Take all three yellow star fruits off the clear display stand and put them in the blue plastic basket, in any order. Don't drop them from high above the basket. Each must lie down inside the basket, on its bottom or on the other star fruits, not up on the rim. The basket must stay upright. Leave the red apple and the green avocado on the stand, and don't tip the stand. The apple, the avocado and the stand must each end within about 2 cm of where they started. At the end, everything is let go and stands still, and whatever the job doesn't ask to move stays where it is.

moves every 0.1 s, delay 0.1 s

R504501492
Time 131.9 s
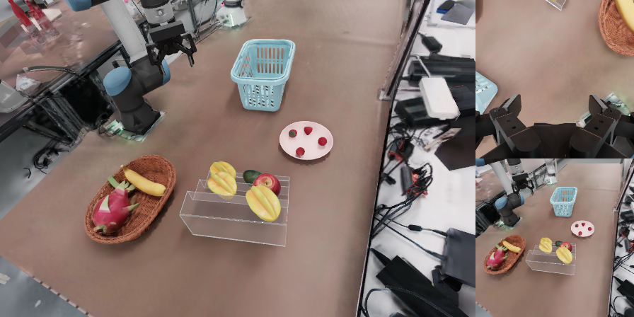C550 R438613437500600500408500461085

R509501484
R520502466500499500500
R527503454
R535505440500498500500
R537506436500497500500
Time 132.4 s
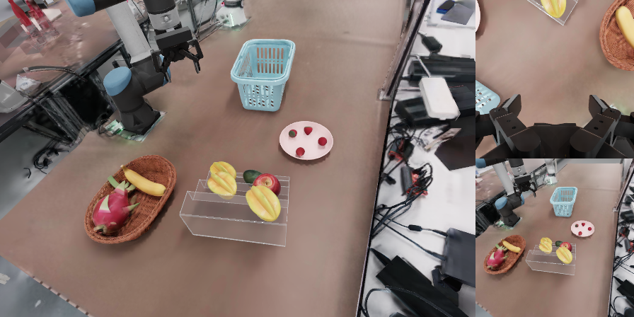C550 R446613424501600500408501460085

R539506433500496501500
R538506433501497501500
R538505433501497501500
R538506433500497500500
R538506434500496500500
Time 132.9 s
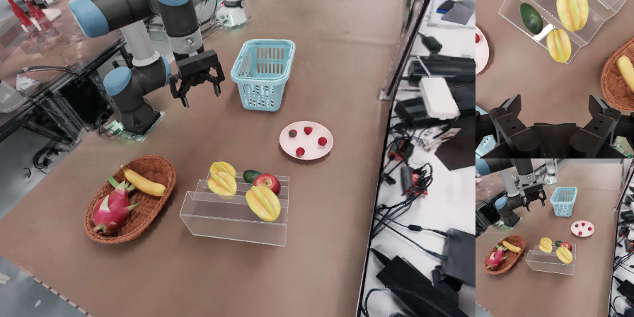C550 R466616391500600500411500455085

R538506433500496500500
R538506433501496500500
R538507434501497500500
R538507434501497501500
R538507434500497501500
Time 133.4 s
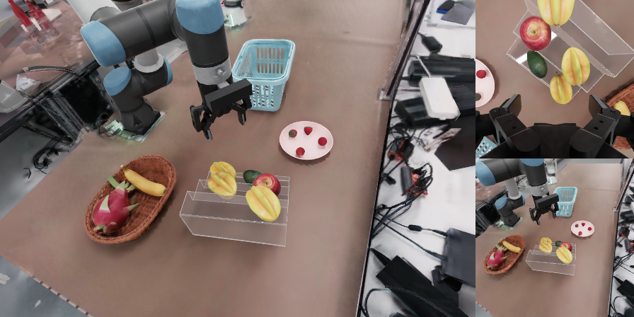C550 R482617364501600500413500450085

R537507434
R536507435500498500500
R532507443
R527507451
R519506467
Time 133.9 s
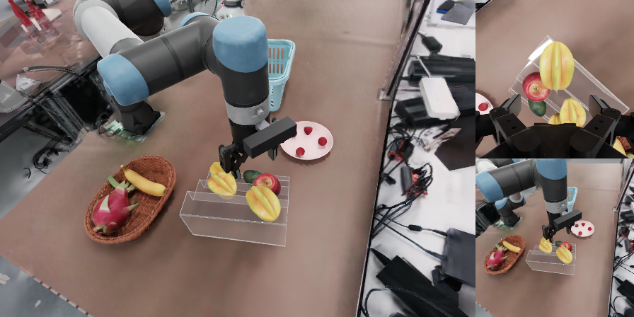C550 R499619335500600499415500448085

R513505476
R505504490
R501504495
R499504500
R499502500
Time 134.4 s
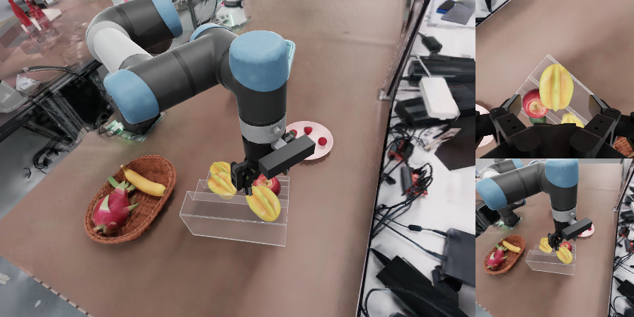C550 R503620327500600499415500448085

R499502500
R499502501
hold
hold
hold
hold
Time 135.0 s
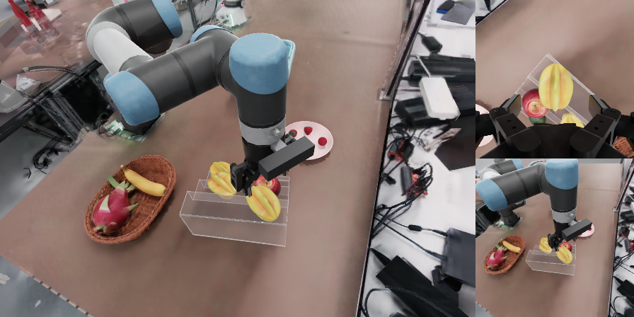C550 R503621328500600500415500448085

R499507502
R497514504
R495527507
R493532509
R494535508
R495531506
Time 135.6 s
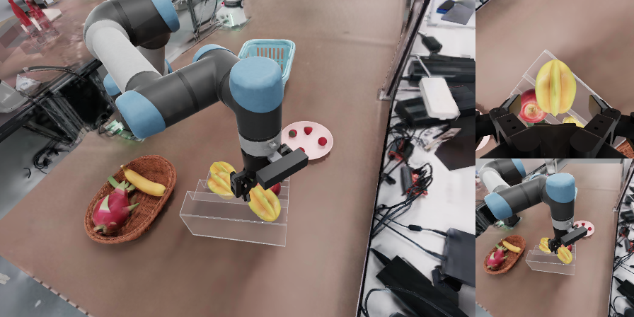C550 R501632330500600500415500448085

R498525503
R499521502
R500517500
R500519500
R500517500
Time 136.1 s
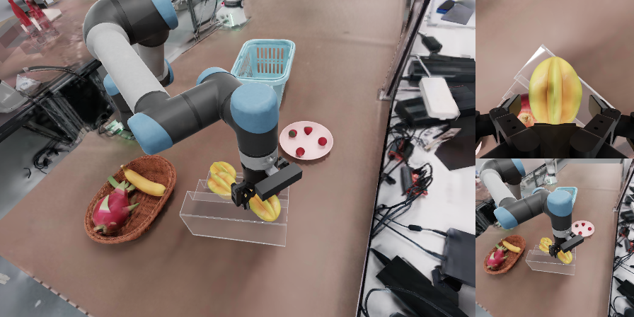C550 R500643331500600500415500448085

R500516500
R500508500500500500460
R500502500501500500460
R500500500501500500460
R500500500500500500460
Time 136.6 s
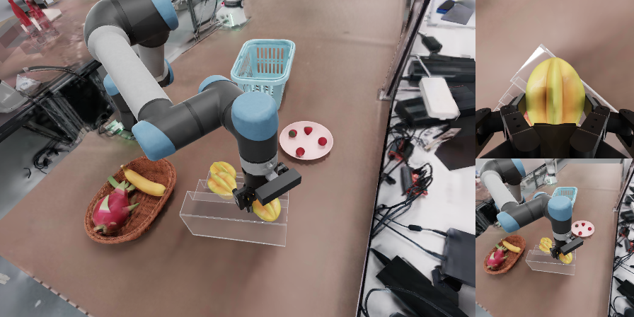C550 R500646331500600500415500448067

R500502500500500501460
R500502500500500501460
R500501500500500500460
hold
hold
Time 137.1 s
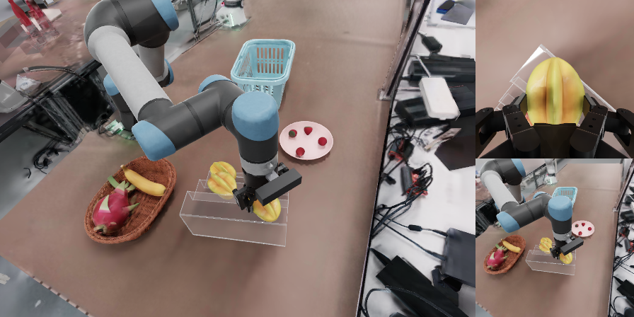C550 R500646331500600500415500448065

hold
hold
R500494501
R500487501
R500477501
R501470502
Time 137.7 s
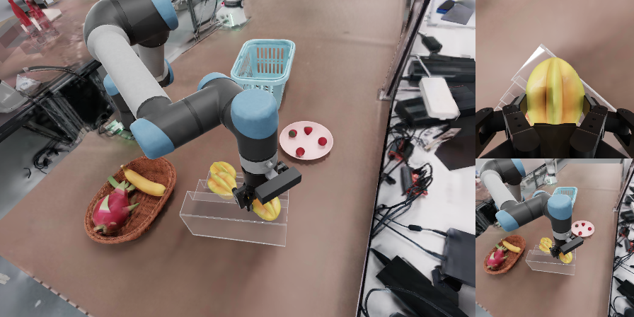C550 R500644331500600500415500448065

R502467518500499500490
R504469535
R506477558499496500490
R507485569499494500490
R507492576499492500490
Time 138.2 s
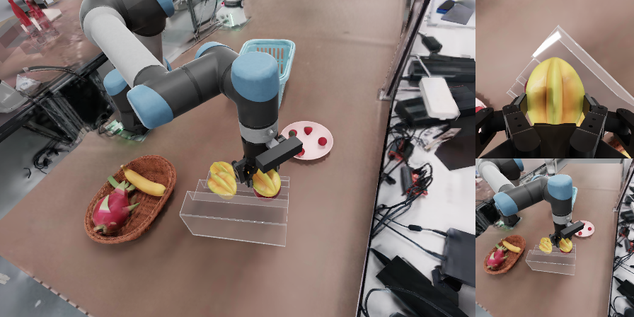C550 R502634349499600501417500444065

R507494576500492499490
R507494576499491499490
R507495576499491499490
R508495576499490500490
R508496576500490500490
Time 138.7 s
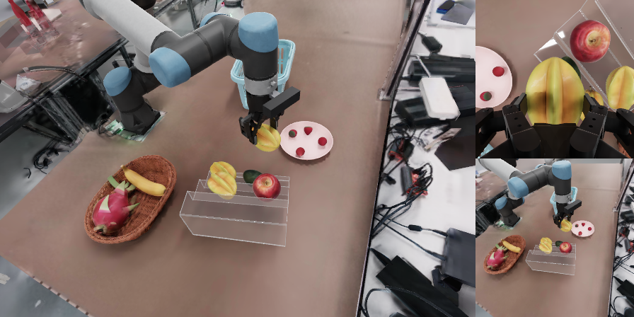C550 R504633380500600501425500434065

R508496576500489500490
R507496576499489499490
R507495577499488499490
R507496577499488499490
R507496576500488500490
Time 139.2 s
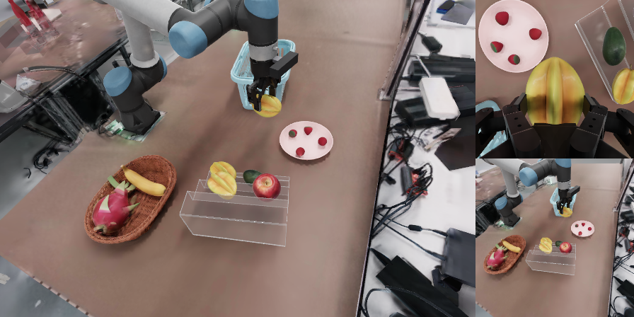C550 R507633418499600500439500421065

R507497576500488499490
R507496576500488499490
R507497576499488499490
R507496576499489500490
R507497576500489500490
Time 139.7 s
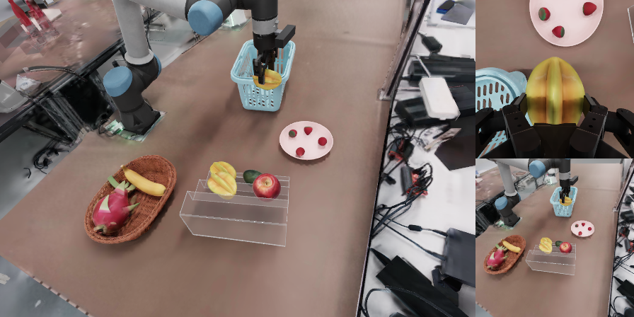C550 R510632449499600500453500412065

R507496577500490500490
R507496577500490499490
R507497577500491499490
R507499576500491499490
R508499575500493500490
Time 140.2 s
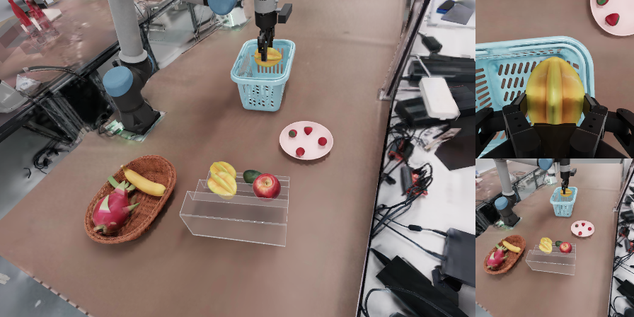C550 R513632487500600500469500405065

R508499574500493500490
R507499565500495500490
R506499557500497500490
R504499539
R504499528
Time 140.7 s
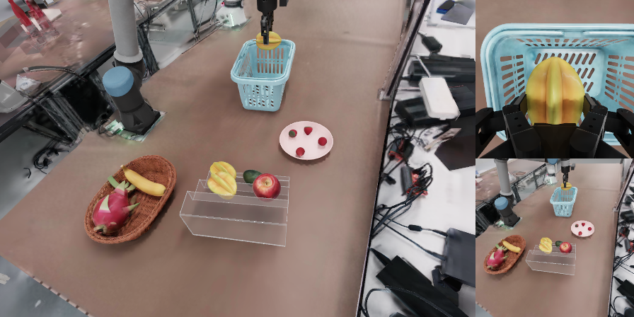C550 R515632513500600500475500403065

R502500512
R502500506
hold
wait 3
R494507499
R488515498
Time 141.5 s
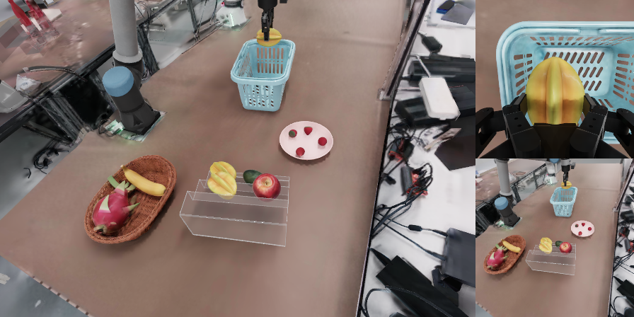C550 R516632518499600500475500403065

R487534498
R490547498
R495560499
R497563499
R500564499
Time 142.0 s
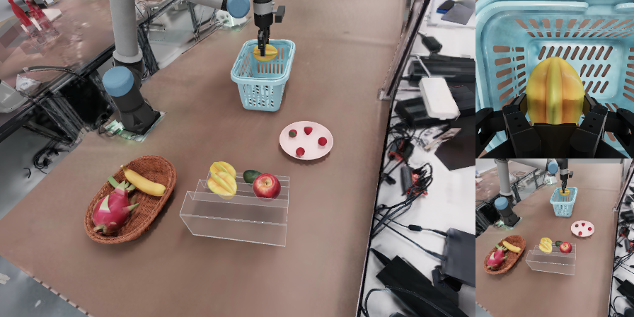C550 R512653518500600500475500403065

R499563499
R500554499
R499546499
R500533499
R499526499
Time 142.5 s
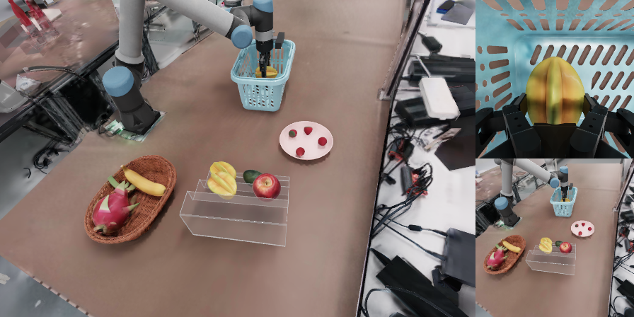C550 R511676518500600500475500403065

R500519499
R499517499
R500511499500500500519
R499506499500500500519
R500502499500500500519
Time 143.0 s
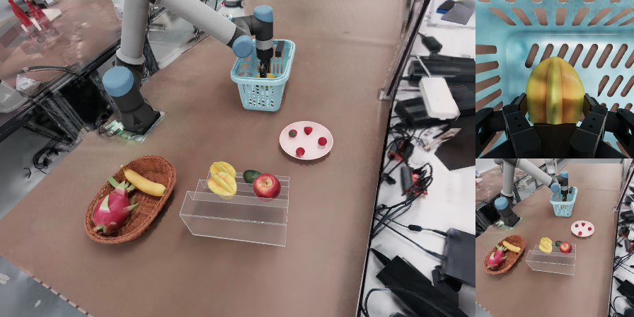C550 R511682518500600500475500403068

R499501499500500500515
hold
hold
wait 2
R500492500
R500485500
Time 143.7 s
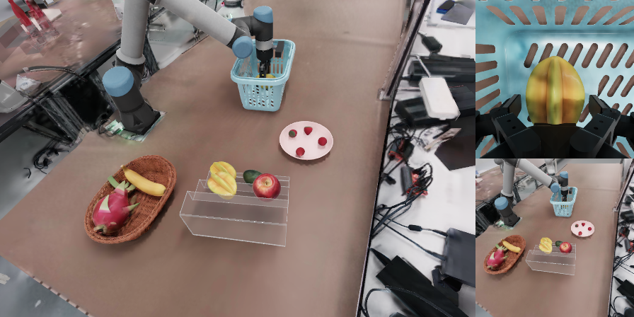C550 R511683517500600500475500403084

R501473500
R501466500
R501448500
R500436499
R499426490
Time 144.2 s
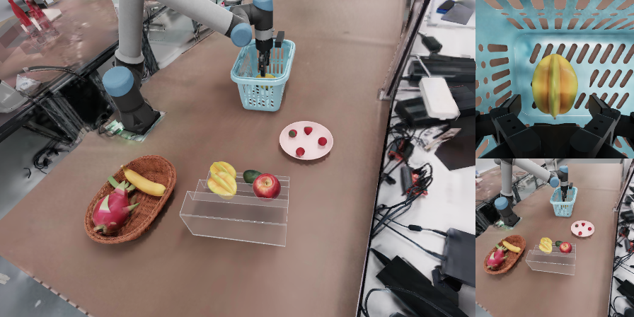C550 R511665517499600500475500403084

R496426481
R491433464500503499500
R487441453500505499500
R484456439500507499500
R482465434500508500500
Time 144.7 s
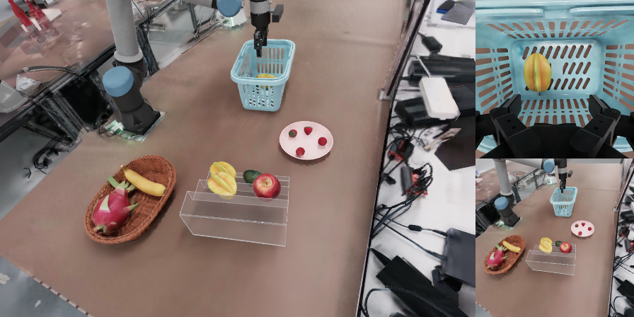C550 R508640504500600500471500404084

R480478429500510500500
R479483429500510500500
R479491428499511500500
R479493427499511500500
R479496426500513500500
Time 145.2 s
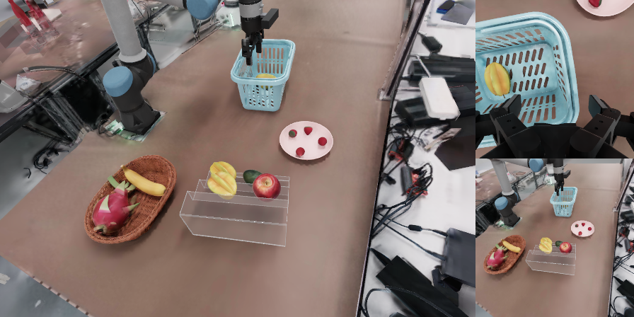C550 R498632468499600500455499411084

R478497427500512500500
R478497427500513500500
R478497427500513500500
R479497427500513499500
R479497427500513500500
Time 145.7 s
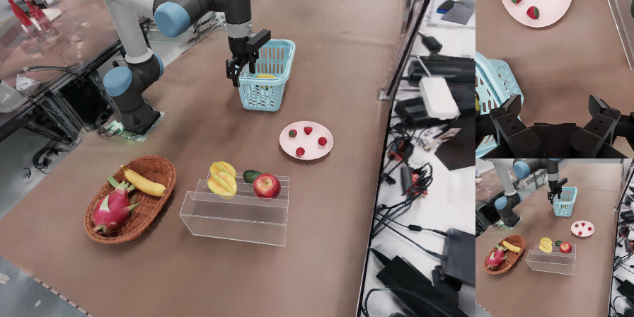C550 R490631438499600500440500420084

R479497427500513500500
R479497427500513500500
R479500427500512500500
R479502427500511500500
R480505426500510500500
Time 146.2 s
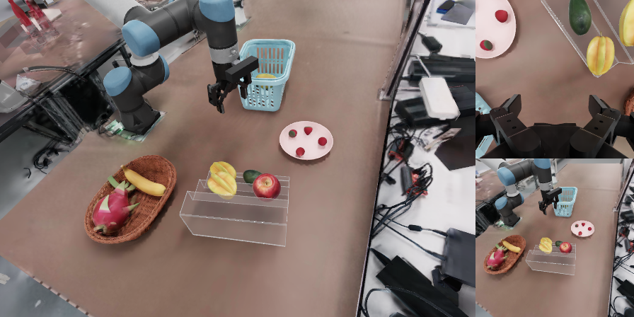C550 R480630401500600500424500435084

R480506427500510500500
R481511428500509500500
R481515429500508500500
R484520440500505500500
R486521450500503500500
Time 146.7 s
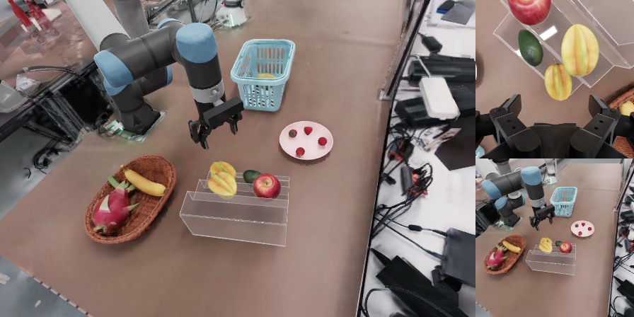C550 R472635372500600500416500445084

R491519468
R494515478
R499508491
R500503495
hold
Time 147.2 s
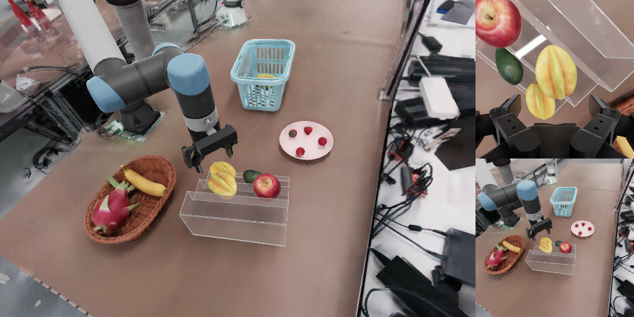C550 R469642360500600500415500447084

hold
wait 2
R500508499500502500500
R501517498500504500500
R501528497500506500500
R501533496500506500500
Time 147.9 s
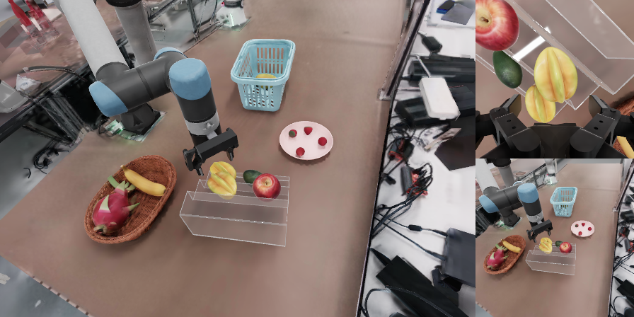C550 R469645359500600500414500449084

R500532498500504500500
R500527499
R499523501
R499523501
R499520501
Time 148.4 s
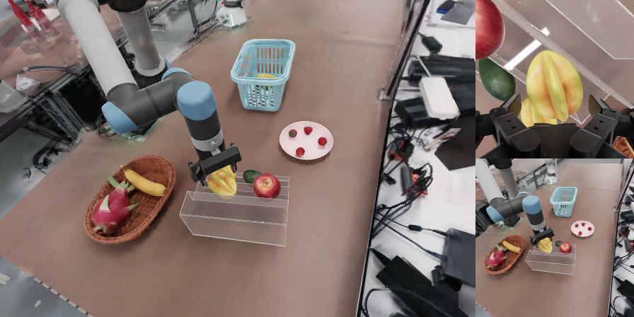C550 R469658358500600500412500453084

R500517500
R500508500500500500460
R499502501500500500460
R499498501500500500460
R499499501500501500460
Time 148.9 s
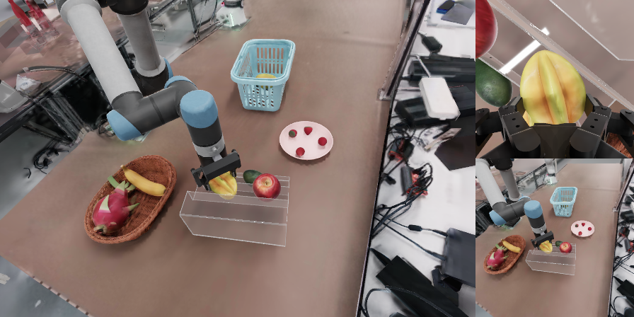C550 R469662358500600500412500453070

R500500501500501500460
R500500501500500500460
hold
hold
hold
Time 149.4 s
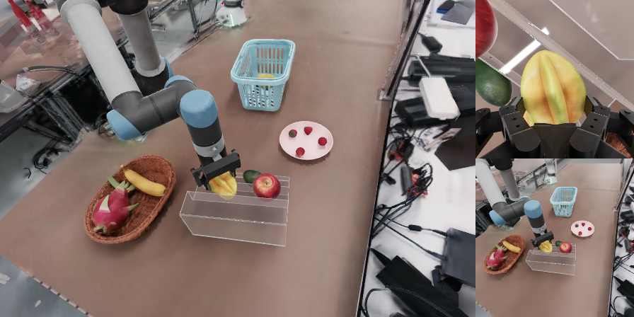C550 R469662358500600500412500453070

hold
R500492501
R500485502
R500475503
R501470503
R503456511
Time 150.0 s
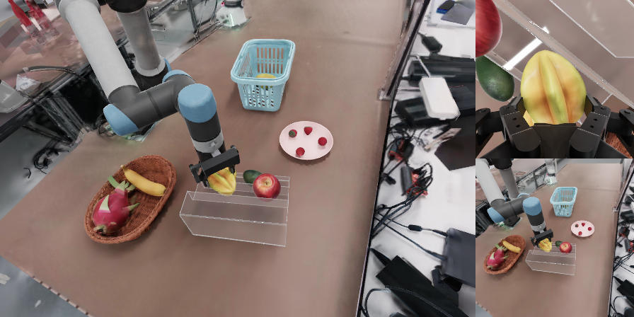C550 R469657359500600500412500453070

R506446519500498500490
R511445538500496500490
R515451551499494500490
R518465565499493499490
R519475569499492499490
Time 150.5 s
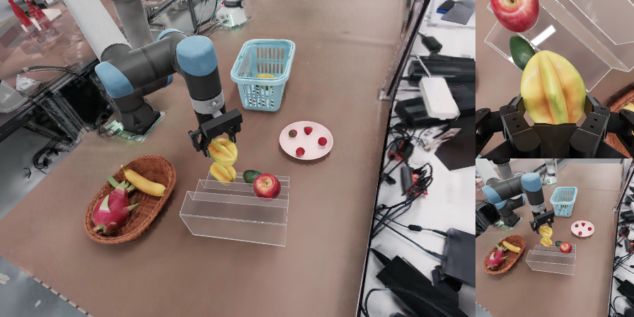C550 R473637374499600501414500449070

R519487573500492500490
R520492574500491500490
R519496574500490500490
R519498574499490499490
R519498574499490500490
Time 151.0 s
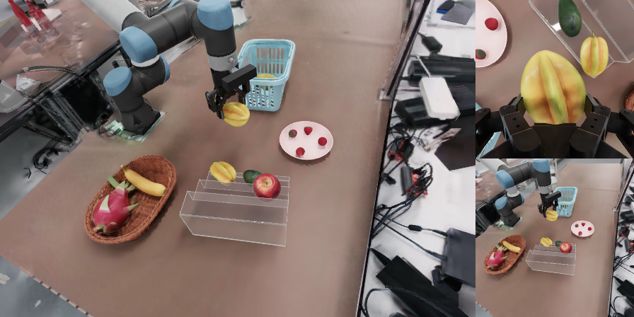C550 R482632410499600501423500436070

R520498574499490500490
R520497573500490500490
R519497574500490499490
R519497574500490499490
R519498574500490500490
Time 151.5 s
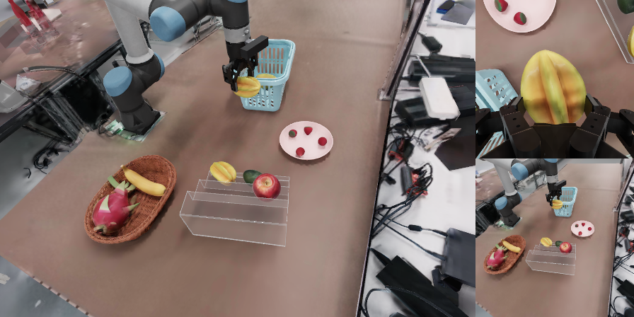C550 R490632440499600500433500426070

R519498574500491500490
R520499573500492500490
R520499573500493499490
R520499571500494500490
R517499563500496500490
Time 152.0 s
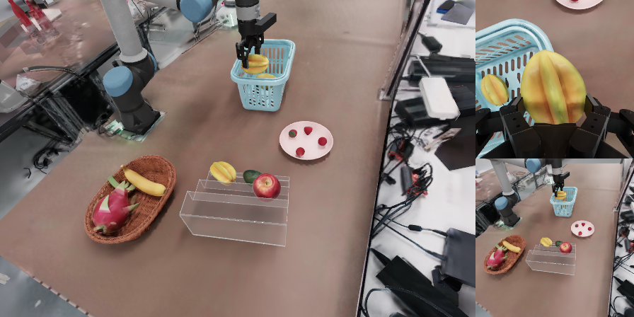C550 R498631473500600500444500417070

R515499553500497500490
R511499537
R508499526
R504500512
R502500506
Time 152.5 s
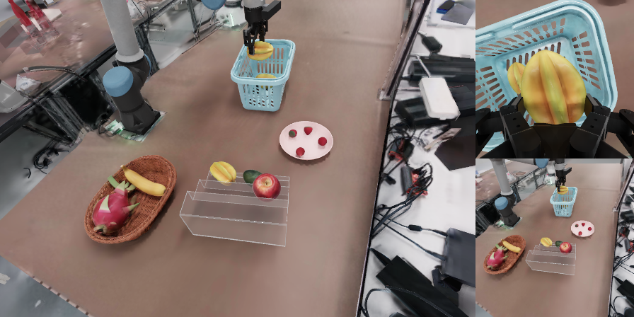C550 R503631492500600500447500415069

hold
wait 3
R501509500
R501519501
R501539501
R500552502
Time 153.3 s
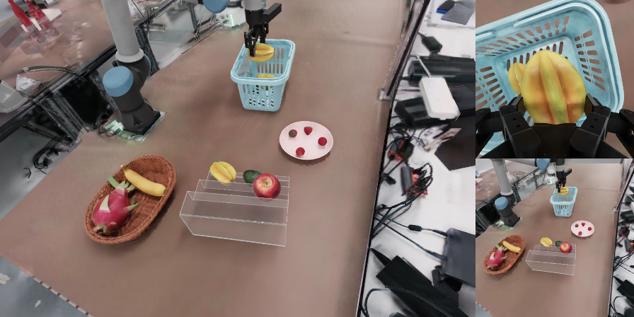C550 R504635493500600500447500415069

R500564501
R499565501
R499565500
R499562500
R499553500
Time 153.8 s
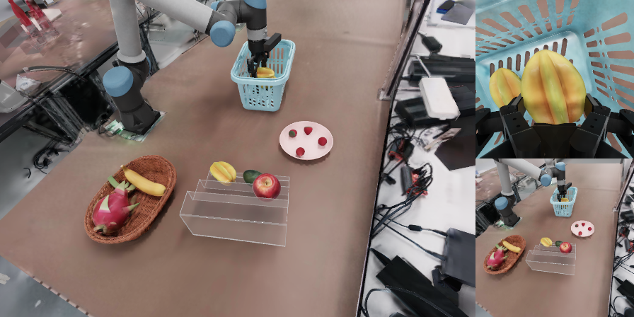C550 R504663494500600500447500415069

R499545500
R499532500
R499526500
R499519500
R499517500
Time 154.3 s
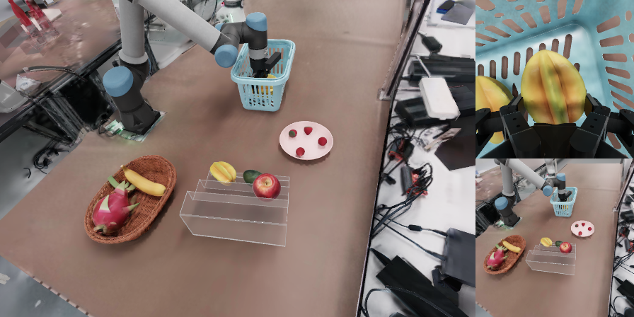C550 R504680494500600500447500415069

R499510500500500500515
R499506500500500500515
R499502500500500500515
R499501500500500500512
hold
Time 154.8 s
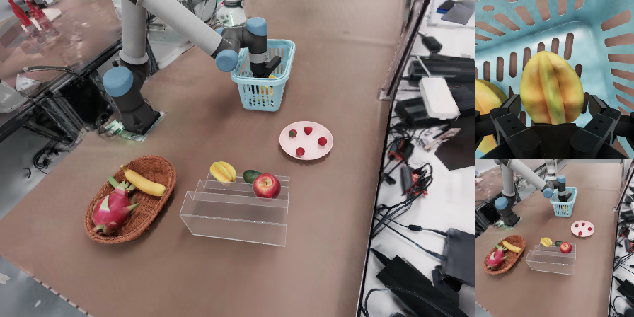C550 R504683494500600500447500415084

hold
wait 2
R500492500
R500484500
R501471500
R501463500
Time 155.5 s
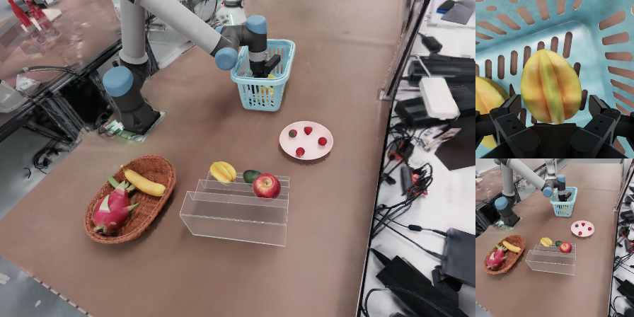C550 R504680494499600500447500415084

R501445500
R501432500
R502420500
R502418500
R500420497500502499500
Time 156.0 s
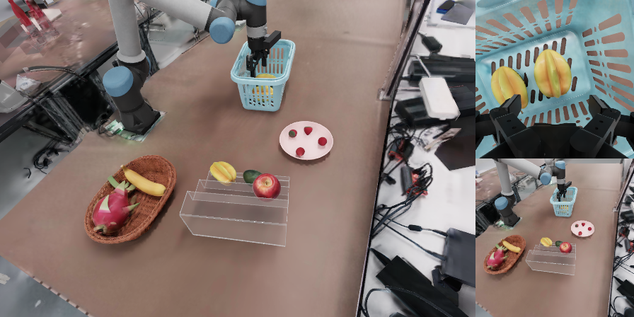C550 R504654494499600500447500415084

R499424494500504499500
R493440478500506500500
R488454463500506500500
R480479442500507500500
R478492432500507499500
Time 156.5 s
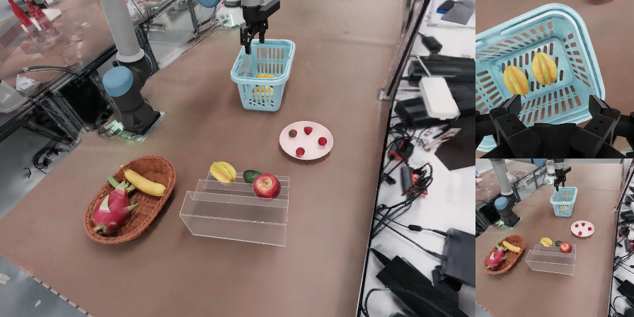C550 R501627485499600500441500419084

R475507425500508499500
R475511425499509499500
R474515426499510500500
R475515426500510500500
R475515426500510500500
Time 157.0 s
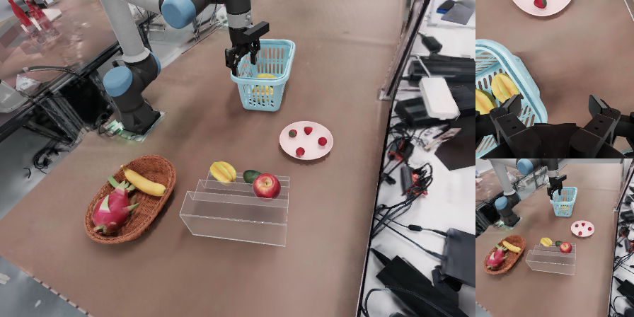C550 R489632448499600500429499429084

R475515426500510499500
R474516426499509499500
R474517426500509500500
R475520427500508500500
R475523427500508500500
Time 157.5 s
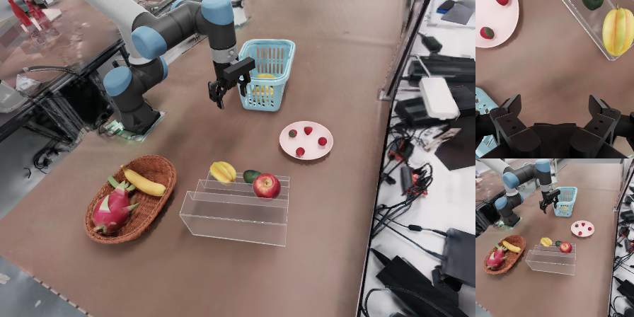C550 R478640415500600500420500440084

R476527429500507500500
R476529430500507500500
R479530440500505500500
R482529449500503500500
R488524467
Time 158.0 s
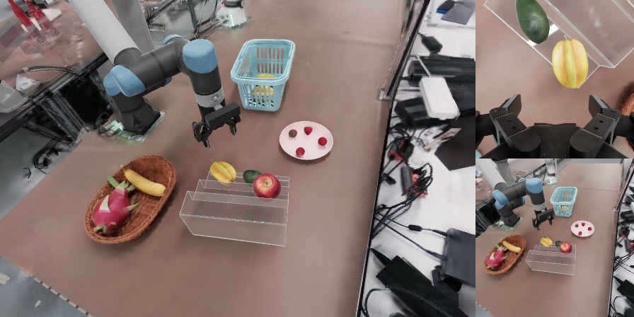C550 R469651388500600500415500448084

R492519478
R497509490
R498505495
hold
hold
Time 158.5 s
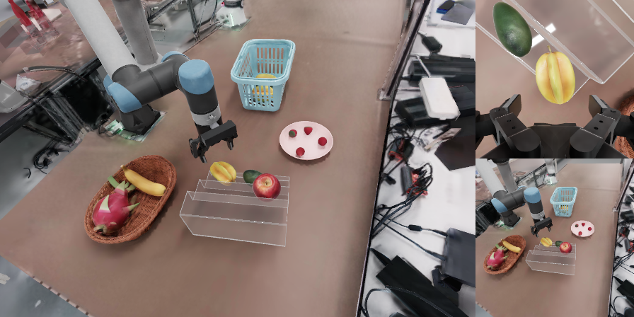C550 R466657381500600500414500448084

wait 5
R500508501500497500500
R499516502500494500500
R498528503500490500500
R498533503500488500500
R499532502500491500500
R499527501500496500500
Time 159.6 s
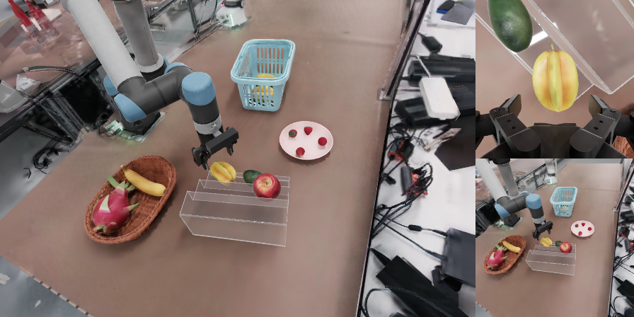C550 R466667381500600500421500438084

R500523500
R500523501
R500519501
R499517501
R500507501500500500460
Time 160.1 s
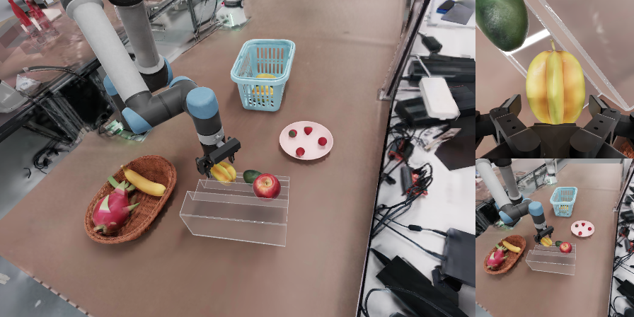C550 R466677381500600500422500437084

R500501501500500500460
R500497501500500500460
R500498501500500500460
R500499501500500500460
R500499501500500500460
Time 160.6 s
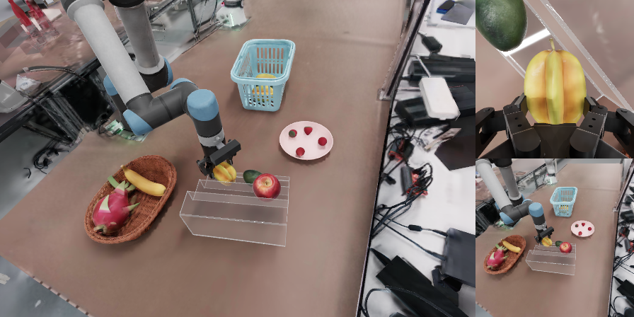C550 R466678381500600500422500437064

R500499501500500500460
R500491501
R500484502
R501475502
R501471502
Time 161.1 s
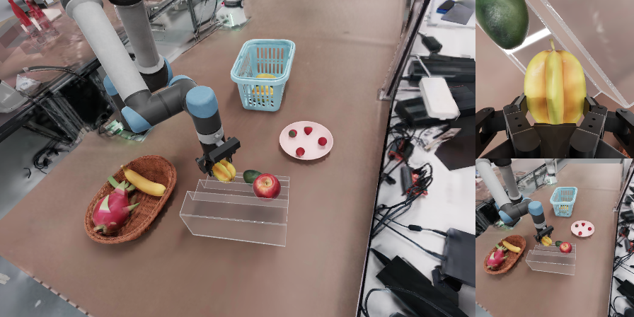C550 R465674382500600501422500437064

R503455506
R505443511500498500490
R510435525499496500490
R513437535499494500490
R517445549499492499490
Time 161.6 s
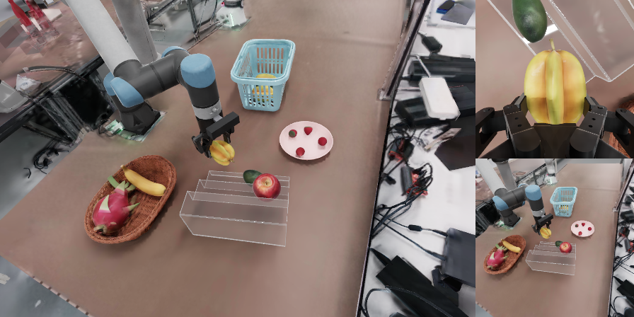C550 R467653388499600501424500435064

R520452555500491499490
R522464563500491499490
R524470566500491500490
R525480569499490500490
R525484570499489500490
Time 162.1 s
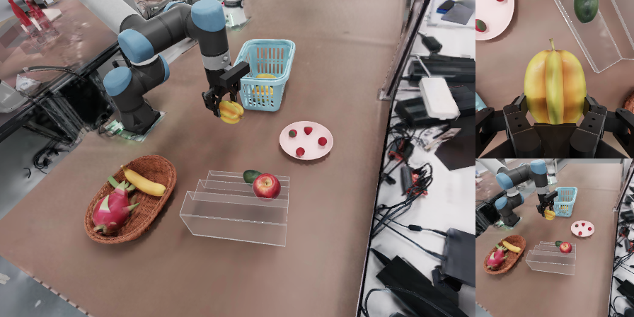C550 R476635415499600501434500425064

R525490571499489499490
R525492572500489499490
R525496572500489499490
R525497572500489500490
R526499572500490500490
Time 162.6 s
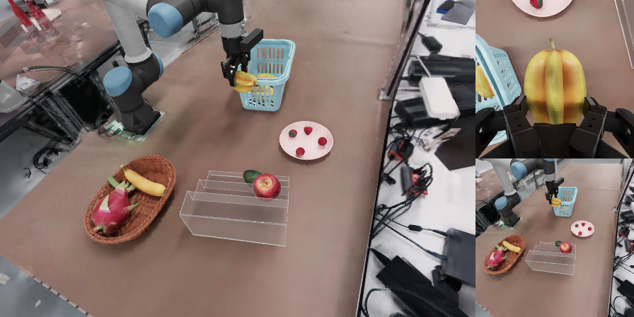C550 R488632451500600500450500414064

R526499572500490500490
R526499572500491500490
R526499572500491500490
R526500571500493500490
R525501570500493500490
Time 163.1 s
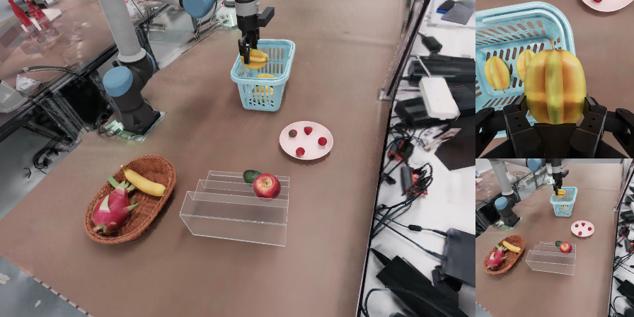C550 R498631480500600500461500408064

R522501561500495500490
R519500553500497500490
R513500536
R510501526
R505501512
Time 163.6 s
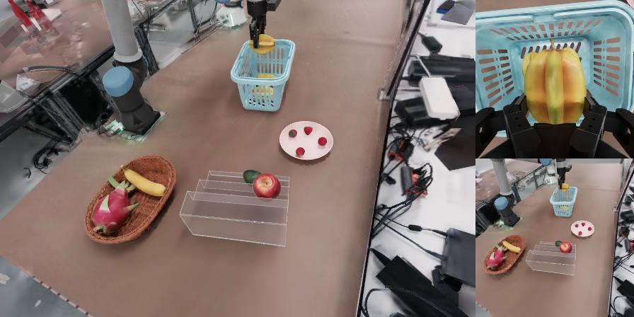C550 R506631504500600500467500406064

R503501506
hold
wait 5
R500510500
R500519499
R500540499
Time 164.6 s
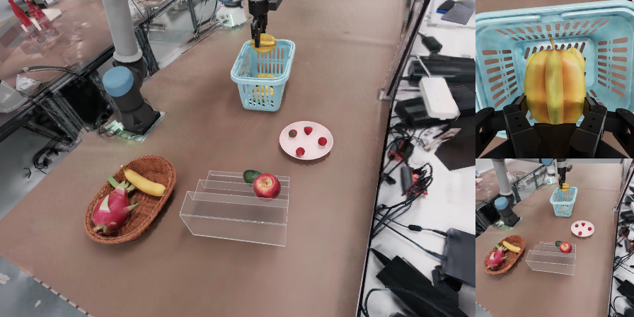C550 R507634506500600500467500406064

R500553499
R499564499
R499564499
R499556499
R499547499
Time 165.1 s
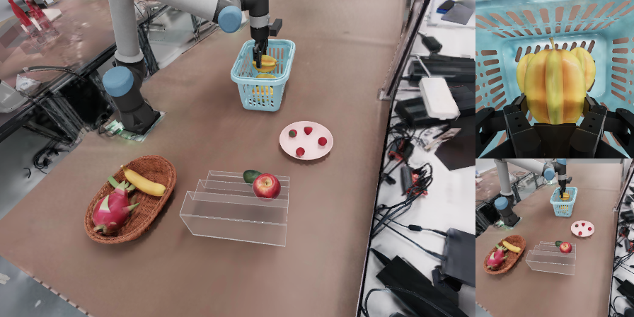C550 R507657506500600500467500406064

R499533499
R499527499
R499520499
R499518499
R499511499500500500521
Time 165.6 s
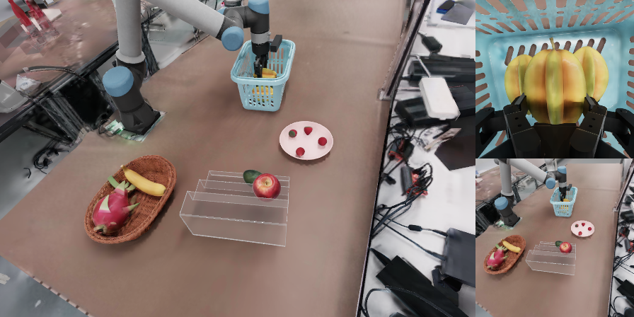C550 R507671506500600500467500406064

R499506499500500500521
R499502499500500500521
R499502499500500501516
R499502499
hold
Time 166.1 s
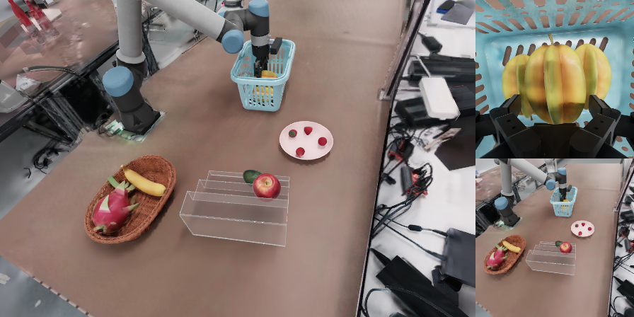C550 R507672506500600500467500406085

hold
hold
hold
R500493500
R500485500
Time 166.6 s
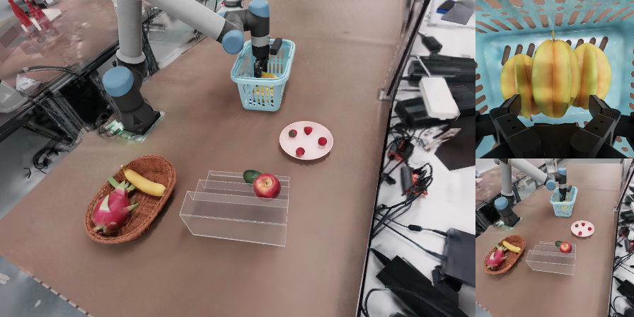C550 R507672506499600500467499406085

R500475500
R501469500
R501454500
R501442500
R501431500
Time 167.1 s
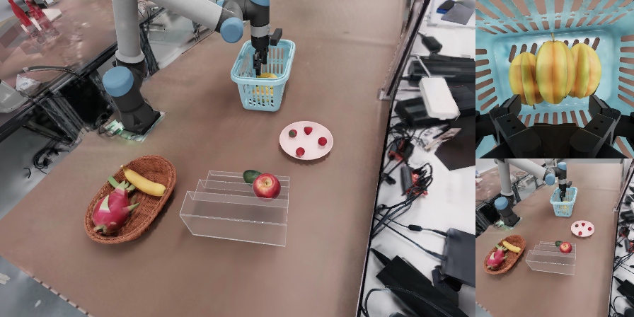C550 R507657506499600500467499406085

R501429500
R501436500
R501445500
R501461500
R500471500
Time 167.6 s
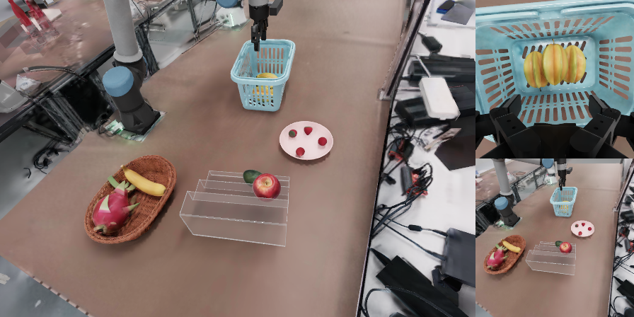C550 R507634506499600500467499406085

R500485500
R500491500
R500495500
R500496500
R500496500
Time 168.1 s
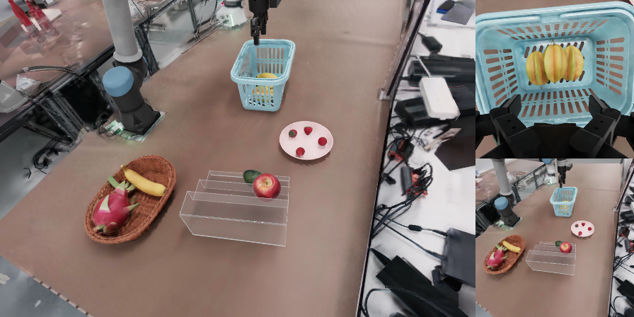C550 R507629506499600500467499406085

R500497500
R500498500
hold
hold
hold
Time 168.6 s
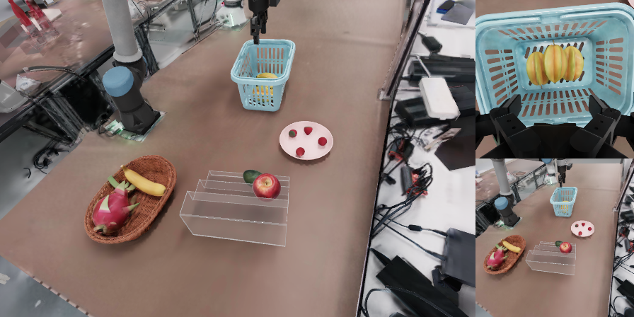C550 R507628506499600500467499406085

hold
hold
hold
hold
hold
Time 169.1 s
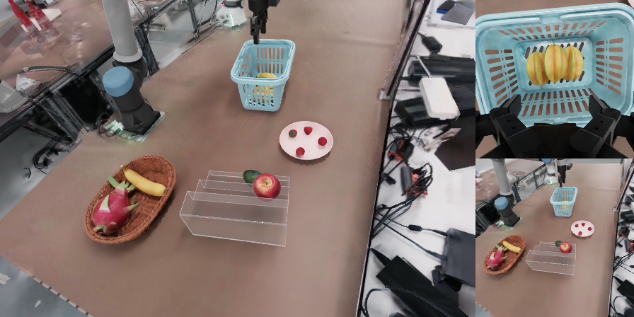C550 R507628506499600500467499406085

hold
hold
hold
hold
hold
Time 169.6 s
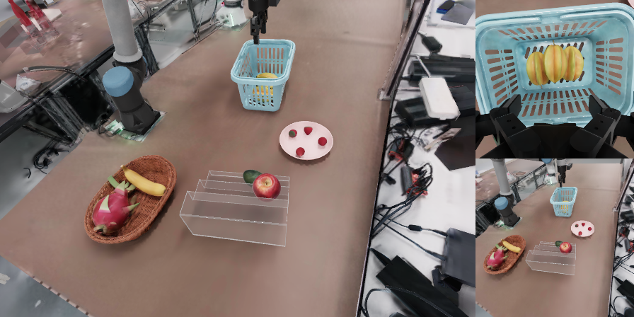C550 R507628506499600500467499406085

done
